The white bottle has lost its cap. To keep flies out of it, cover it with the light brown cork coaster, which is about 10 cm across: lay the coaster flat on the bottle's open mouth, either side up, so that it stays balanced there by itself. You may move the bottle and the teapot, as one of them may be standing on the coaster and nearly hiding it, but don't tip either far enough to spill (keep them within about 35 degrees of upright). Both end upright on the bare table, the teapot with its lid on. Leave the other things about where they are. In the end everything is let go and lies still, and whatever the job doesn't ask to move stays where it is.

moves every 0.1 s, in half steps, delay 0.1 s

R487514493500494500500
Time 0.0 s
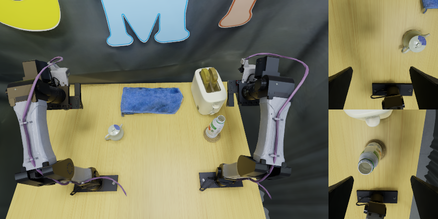C562 R578662337497587548600503501087 L403663335497591542600501504087

R475530488500488498500
R456544478502478496500
R445546469507470495500
R447540467507470495500
R456534472506474497500
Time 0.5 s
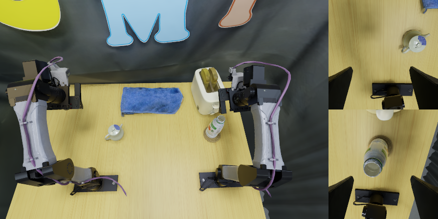C562 R570673333491589545599503515087 L403663335497591542600501504087

R475516486506484497500
R489500493506492499500
R494490499508496499500
R496488500508496499500
R496488500508496499500
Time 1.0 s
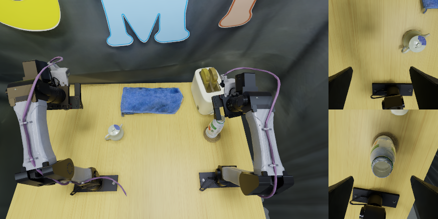C562 R567676331489589544598503520087 L403663335497591542600501504087

R496488500506496499500
R498492500506498499500
R500494500
hold
hold
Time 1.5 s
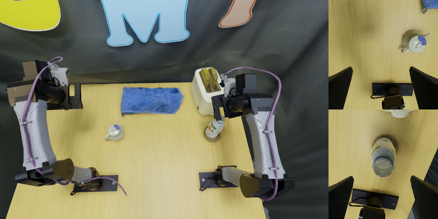C562 R567675331488587547598502521087 L403663335497591542600501504087

hold
hold
R500522502498500500481
R502542502498500500481
R502558500498500500489
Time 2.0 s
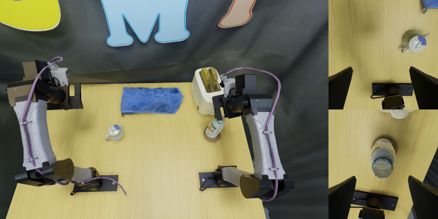C562 R567679332489587547598501522068 L403663335497591542600501504087

R502560496
R500550496
R501542494
R500524498
R500512498
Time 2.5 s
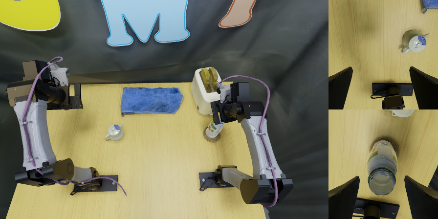C562 R567689331489588546598501522068 L403663335497591542600501504087

R500502500
hold
hold
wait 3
R500500500500500500460
R500500500500500500460
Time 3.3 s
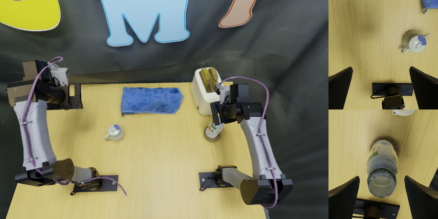C562 R567689331489588547598501522044 L403663335497591542600501504087

R500500500500500500473
R500500500500500500488
R500500500498500500489
R500500500498500500489
R496478500
R492456497
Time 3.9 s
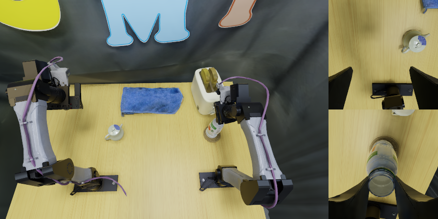C562 R567688330489589545598501522036 L403663335497591542600501504087

R455452490502490500490
R420450491508482503490
R391464478508480503490
R382470472506482505490
R382474470508484505490
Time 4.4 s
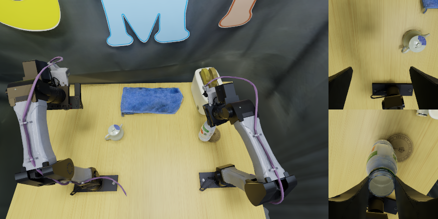C562 R547686324481589540591500542036 L403663335497591542600501504087

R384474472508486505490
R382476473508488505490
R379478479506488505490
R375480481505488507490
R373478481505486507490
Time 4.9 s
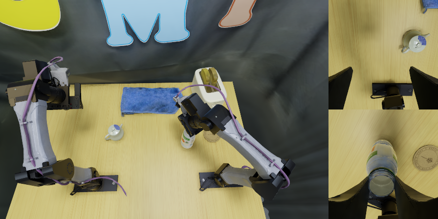C562 R522685315473590536580500560033 L403663335497591542600501504087

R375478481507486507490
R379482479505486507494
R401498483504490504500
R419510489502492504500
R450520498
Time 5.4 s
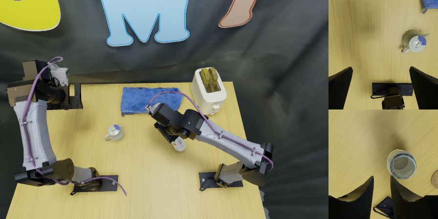C562 R502686309467589533571500570025 L403663335497591542600501504087

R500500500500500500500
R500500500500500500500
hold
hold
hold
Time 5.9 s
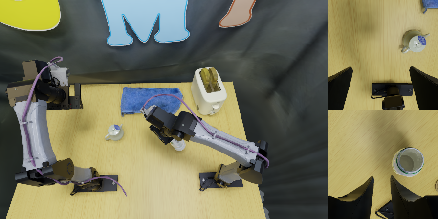C562 R499687309466588533570501571025 L403663335497591542600501504087

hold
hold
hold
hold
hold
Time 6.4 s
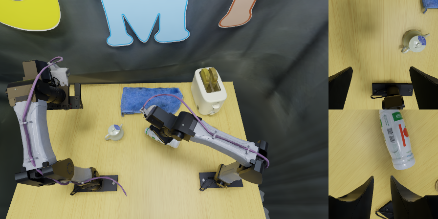C562 R499687309466588533570501571025 L403663335497591542600501504087

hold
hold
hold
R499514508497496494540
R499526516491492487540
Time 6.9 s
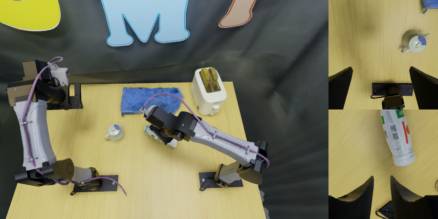C562 R499687309467589532570500572053 L403663335497591542600501504087

R495552530482482474540
R492568539475476466524
R488578547469468463515
R484580549467464463500
R484576549467462465500
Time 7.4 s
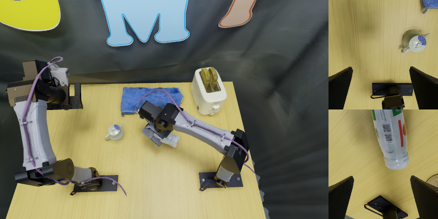C562 R499703318491599513559495581087 L403663335497591542600501504087

R484572547469464467500
R487558539474470476500
R487546533479474482500
R492524519487482491500
R491510513492490499500
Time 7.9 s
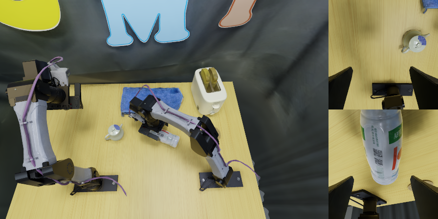C562 R497714324507600500545497589087 L403663335497591542600501504087

R495500506494496501500
R498500504
R498502504
R498504502
R498506502
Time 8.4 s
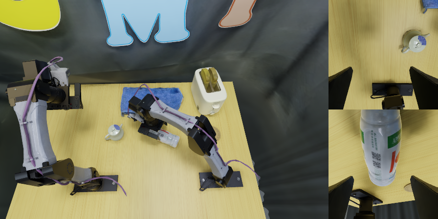C562 R497714325506600499544498590087 L403663335497591542600501504087

R498504500
hold
hold
hold
hold
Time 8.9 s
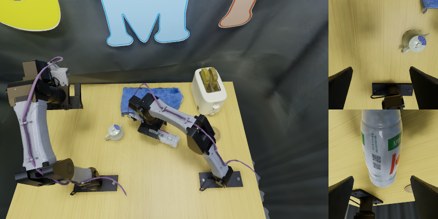C562 R496714325506600497544500590087 L403663335497591542600501504087

hold
R502520500499500494500
R504538498497500490500
R506558499493500483500
R506566497492500479500
R506562497494500481500
R502548500499500488500
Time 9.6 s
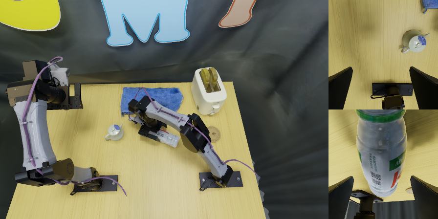C562 R498726324516598489544502590087 L403663335497591542600501504087

R500534502503498492500
R502532502503498492500
R502526502503500492500
R504520502505500494500
R502508504506500497500
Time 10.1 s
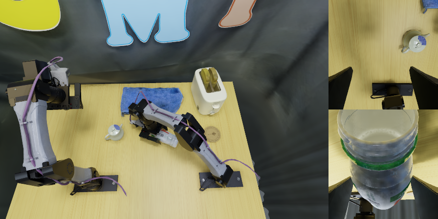C562 R498730323520597487544503590087 L403663335497591542600501504087

R502504504506500499500
R502502502506500497500
R502502502506500497500
R504502502
hold
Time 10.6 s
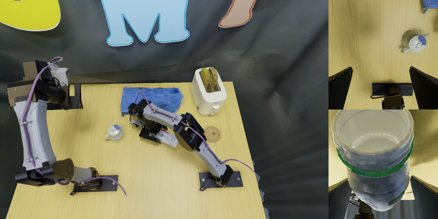C562 R498731325520597490544501590087 L403663335497591542600501504087

R502502496
R502500496
R498500496
R498498496
R498498496
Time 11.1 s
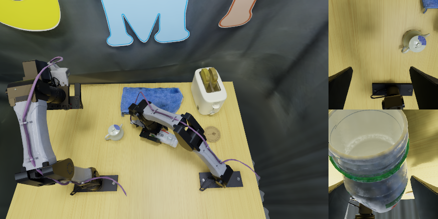C562 R498731324521597490544500590087 L403663335497591542600501504087

hold
hold
hold
hold
R498496500500500502460
R498496500500500502460
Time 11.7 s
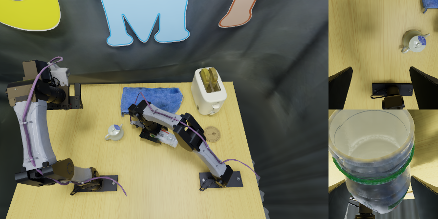C562 R499731324521597490544500590066 L403663335497591542600501504087

R498496500500500502476
R500498502500500502483
R500498502500500502484
R500496500500500502484
R498480500
R498464500502500504490
R492458501507500517490
R490450499512500525490
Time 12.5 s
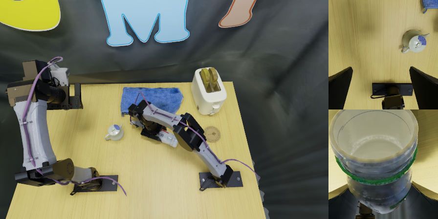C562 R498730324519598492544499590062 L403663335497591542600501504087

R490442495517500536490
R491442493518502542490
R493444487516502544490
R493448485516502544490
R493452485516502546490
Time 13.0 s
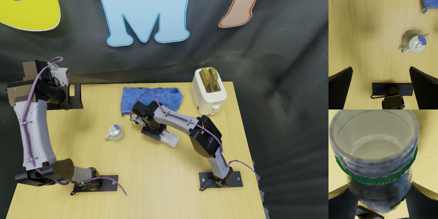C562 R496722323492599506545498589062 L403663335497591542600501504087

R493454487516502546490
R495456486516502546490
R493458487516504546490
R495462486516504546490
R493464487516504546490
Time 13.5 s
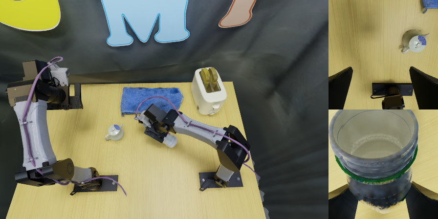C562 R495715321460589522546498589062 L403663335497591542600501504087

R493468487516504546490
R493470487516504544490
R493474487516502544490
R493478489516502544490
R493482487518502546490
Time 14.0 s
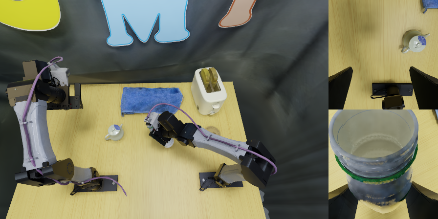C562 R493710320432563538548498588062 L403663335497591542600501504087

R493488485518502544490
R493494483516500542490
R491498483515500539490
R493502485513500535490
R495504488509500529490
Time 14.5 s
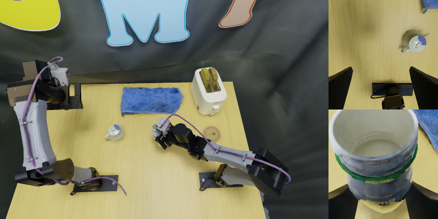C562 R492710318418533547549499587062 L403663335497591542600501504087

R495504492508500523490
R493504493506500519490
R492510495501500510490
R494514497
R494506501
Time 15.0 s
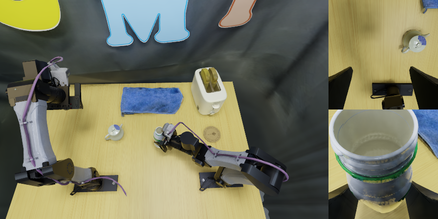C562 R492710316415523547549500587062 L403663335497591542600501504087

R492498501
R494498503
R494498503
R494498503
R496496502
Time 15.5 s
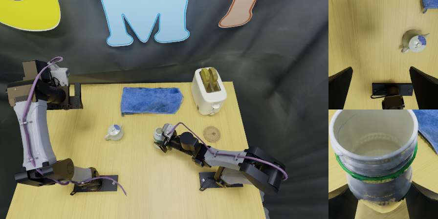C562 R492711316415523547549501587062 L403663335497591542600501504087

R496494502
R496492504
R496492504
R496492502
R496492502
R496492504
R496492504
R496492504
R498494504
R500496502
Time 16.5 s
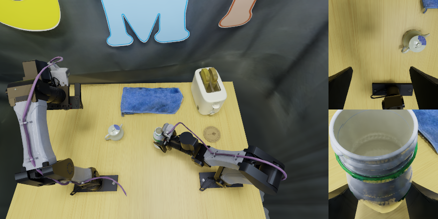C562 R492710316415522547549502587062 L403663335497591542600501504087

hold
hold
R500506500
R500512502
R500516500
R504522498
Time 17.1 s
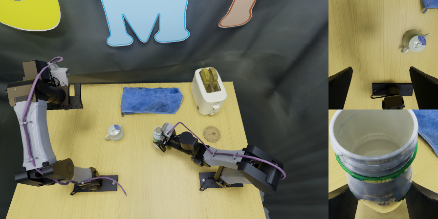C562 R491710317414521547549501587062 L403663335497591542600501504087

R506522497
R508526497
R510526495496500496526
R513526493497500494526
R513524493497500494519
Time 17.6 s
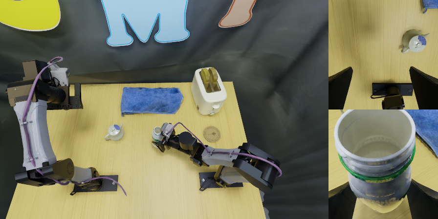C562 R490710318414519548549501587086 L403663335497591542600501504087

R513526493497500494500
R513526493497500494500
R513526491497500494500
R515528491497500494500
R513526493497500494500
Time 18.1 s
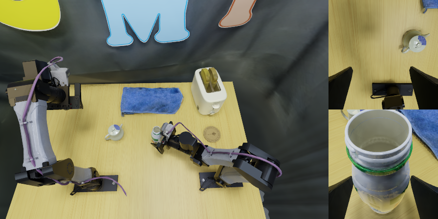C562 R490711317414519548549501587087 L403663335497591542600501504087

R508520495497500494500
R506512497
R504508498
R504508498
hold
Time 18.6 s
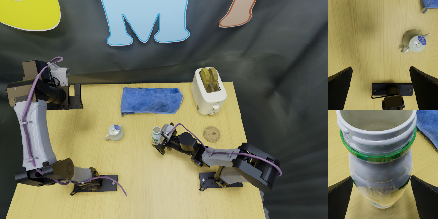C562 R491713317415522547549502587087 L403663335497591542600501504087

hold
hold
hold
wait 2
R521492490
R540486477
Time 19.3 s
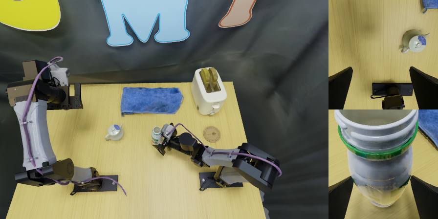C562 R494715315415525547549502587087 L403663335497591542600501504087

R565472466
R576460463505500508500
R576472481503492492500
R566484498500482476500
R559490513499470464500
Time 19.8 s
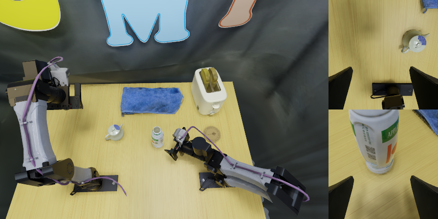C562 R512717310420538547551502586087 L403663335497591542600501504087

R544468524503458464500
R540462530507452464500
R541468532507448462500
R547480534508446461500
R548482542510446459500
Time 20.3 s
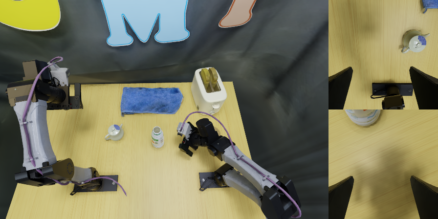C562 R528720312434571523534501594087 L403663335497591542600501504087

R550482551512448459500
R555490555512450457500
R563496562512454453500
R571502562511456449500
R573504563509458449500
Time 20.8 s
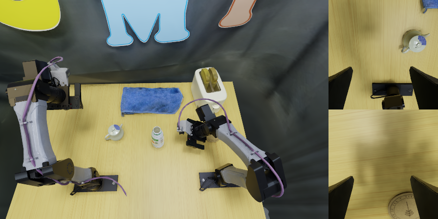C562 R541722317457590501507502600087 L403663335497591542600501504087

R573506559506462450500
R562502554508468459500
R550500547507474466500
R531494537508484479500
R517492530507490489500
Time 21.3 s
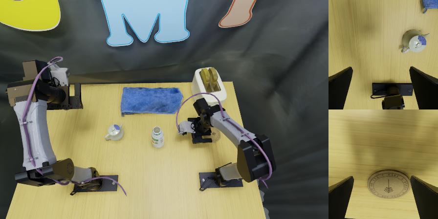C562 R553725323483598495488503599087 L403663335497591542600501504087

R508488523506496497500
R502488520
R498490520
R498490518
R499492514
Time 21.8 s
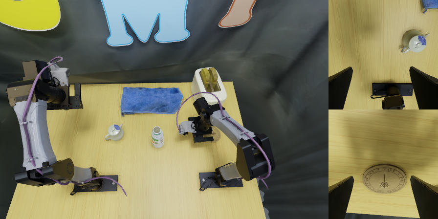C562 R553724325484599497487501599087 L403663335497591542600501504087

R499496508
R498498504
hold
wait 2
R506518499500500500495
R512536497502498500495
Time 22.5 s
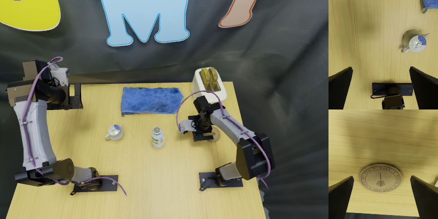C562 R553723326484599497487500599085 L403663335497591542600501504087

R519554492500498500504
R522564480496498498505
R518556479
R516544481
R513534485
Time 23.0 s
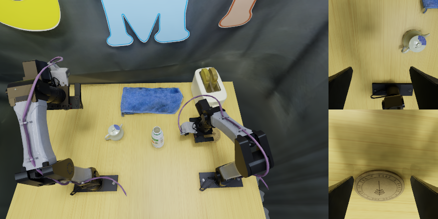C562 R556731327484599499487499599087 L403663335497591542600501504087

R511530485
R509524485
R507518485
R505516484
R505516484
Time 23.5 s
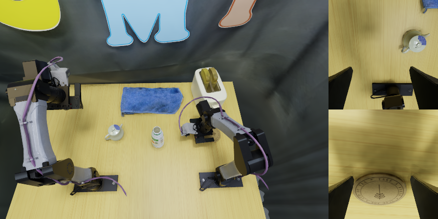C562 R557733327484599499486499599087 L403663335497591542600501504087

R505516484
R505514484
R503510488
R503506494
R502504496
R503504494
R502504496
R503504494
R503504494
R503504494
R503504494
R503504494
R503504494
R506504499
R512502503500502500500
R516502505
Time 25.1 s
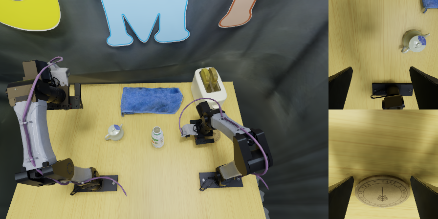C562 R558735326483599498487500599087 L403663335497591542600501504087

R519502508500504500500
R521502508
R522502506
R522500506
R520500506
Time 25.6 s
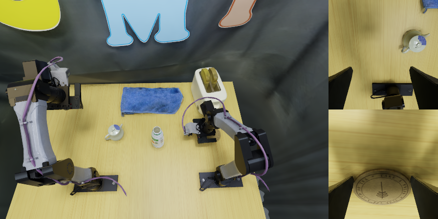C562 R561734327483598499490500599087 L403663335497591542600501504087

R516500503
R516500503
R516502503
R516502501
R510502501
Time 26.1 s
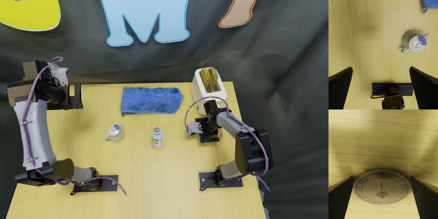C562 R564734328483598499490499599087 L403663335497591542600501504087

R506502499
R504502498498498498495
R502502498498498498495
R502502498498498498495
R502500500500498498507
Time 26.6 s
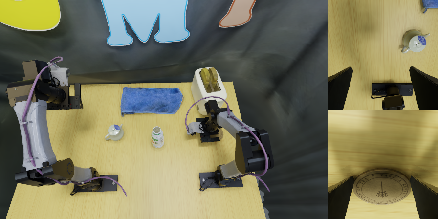C562 R565734328483599499489499599086 L403663335497591542600501504087

R502502498
R502502498
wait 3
R502492498
R502484498
R502466502
R497448506
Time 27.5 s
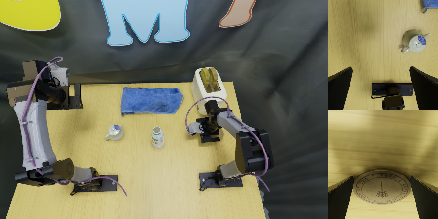C562 R566734325486599494488504599086 L403663335497591542600501504087

R475416514508502505500
R456390522513504507500
R422376519517508510500
R393378511517512512500
R378380499515516513500
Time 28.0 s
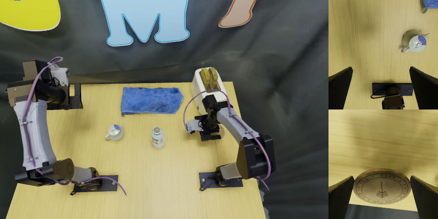C562 R555716325486599495484503599086 L403663335497591542600501504087

R374380491513522517500
R375378487511524517500
R373378483508526519500
R371384481506526519500
R374392477503526516500
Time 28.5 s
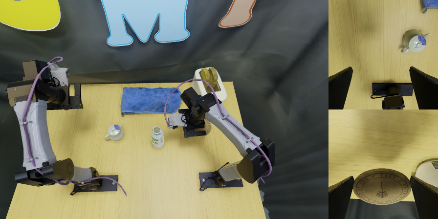C562 R533696324481598502488496599086 L403663335497591542600501504087

R372398475501526516500
R370400474502526518500
R374412473502526518500
R380424471502526518500
R400448475503524516500
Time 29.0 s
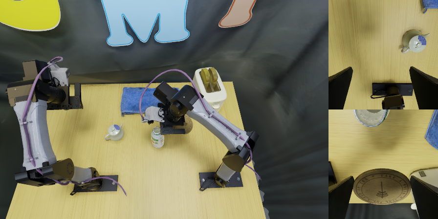C562 R505678319473596505496493600086 L403663335497591542600501504087

R416468476501524516500
R451478482499520512500
R473480486499516510500
R485478491501510508500
R487478491501508508500
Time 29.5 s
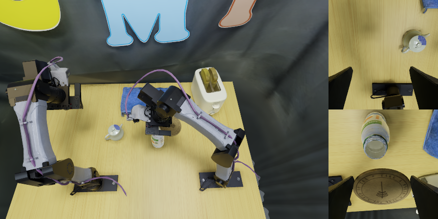C562 R499677318472596507503493600086 L403663335497591542600501504087

R487480489501506508500
R489482487499504508500
R491486489499504506500
R495488493499502506500
R498492496
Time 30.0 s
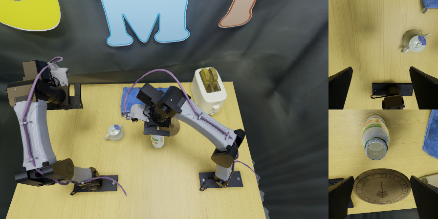C562 R497675317470595509506493600086 L403663335497591542600501504087

R500494496
R500494498
R500494498
R500496498
R500496498
R500496498
R500496498
R500496498
R500496498
R502496498
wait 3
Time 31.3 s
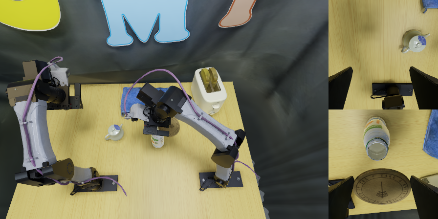C562 R497675317469595509506493600086 L403663335497591542600501504087

hold
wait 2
R482508500
R462514499498498496500
R440522499
R428538500497500490500
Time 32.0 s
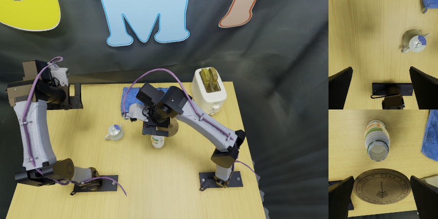C562 R491673316466594509503492600086 L403663335497591542600501504087

R440550503495502486500
R453548506495504488500
R473542508497506490500
R483540507499506490500
R487534507499504490500
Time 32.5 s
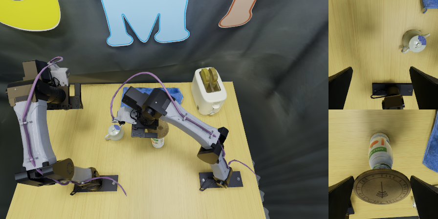C562 R485677315469595506502494600086 L403663335497591542600501504087

R489534507499504490500
R491534509499504490500
R493530509499504492500
R493528509499504492500
R493530509499504492500
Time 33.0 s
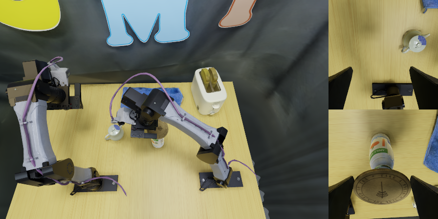C562 R484679315470595505502495600086 L403663335497591542600501504087

R493526507501504492500
R495516506501504494500
R500506502
R500502502
hold
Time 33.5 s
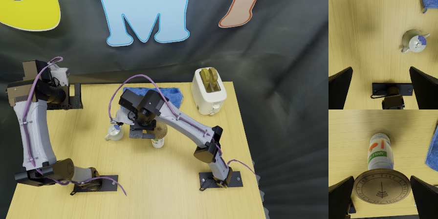C562 R484682316473596506503495600086 L403663335497591542600501504087

hold
hold
hold
hold
hold
hold
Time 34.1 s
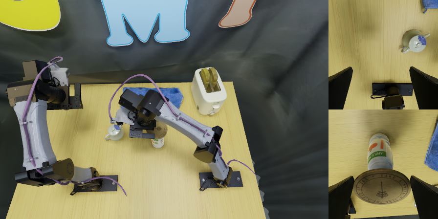C562 R483682316473596506503495600086 L403663335497591542600501504087

hold
R500504498
R500508496
R500508496500500500514
R502508496
R504502496
R504500496
R504498496
R498490498502500502500
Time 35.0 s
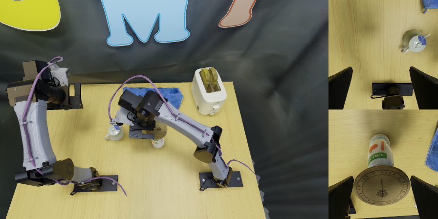C562 R483684316474596505503495600086 L403663335497591542600501504087

R492478497503500506500
R492456499507500515500
R498440500506500519500
R506424501508500525500
R510406499509498531500
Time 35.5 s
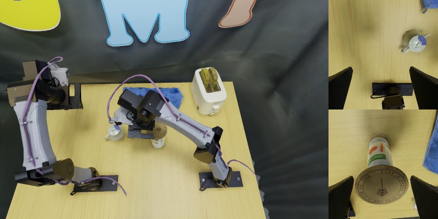C562 R482679316469595508504493600086 L403663335497591542600501504087

R512422499508498525500
R508444499504498518500
R506472499501498510500
R504486500499498506500
R504486500497498506500
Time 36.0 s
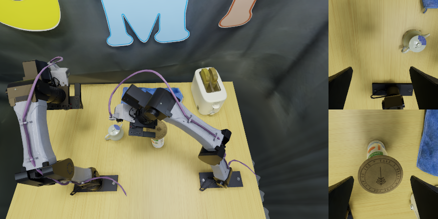C562 R482671316460591512504489599086 L403663335497591542600501504087

R504486500497498506500
R504486500
R504488500
R504488498
R504490498
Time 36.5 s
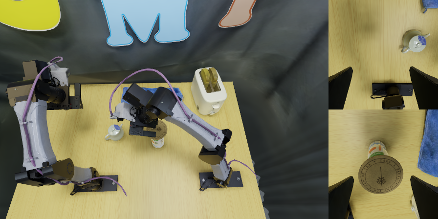C562 R483669315458590510504490599086 L403663335497591542600501504087

R502494500
hold
hold
hold
hold
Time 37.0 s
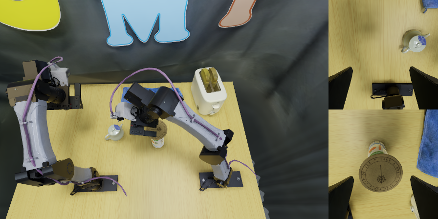C562 R483669315458590511504490599086 L403663335497591542600501504087

hold
hold
hold
hold
hold
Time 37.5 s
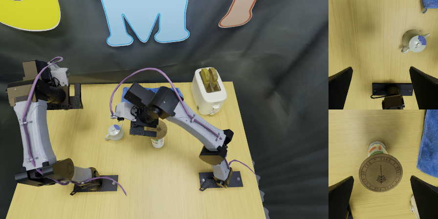C562 R483669315458590511504490599086 L403663335497591542600501504087

hold
hold
hold
hold
hold
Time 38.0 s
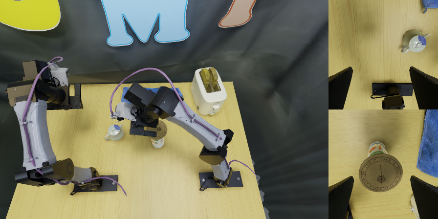C562 R483669315458590511504490599086 L403663335497591542600501504087

done
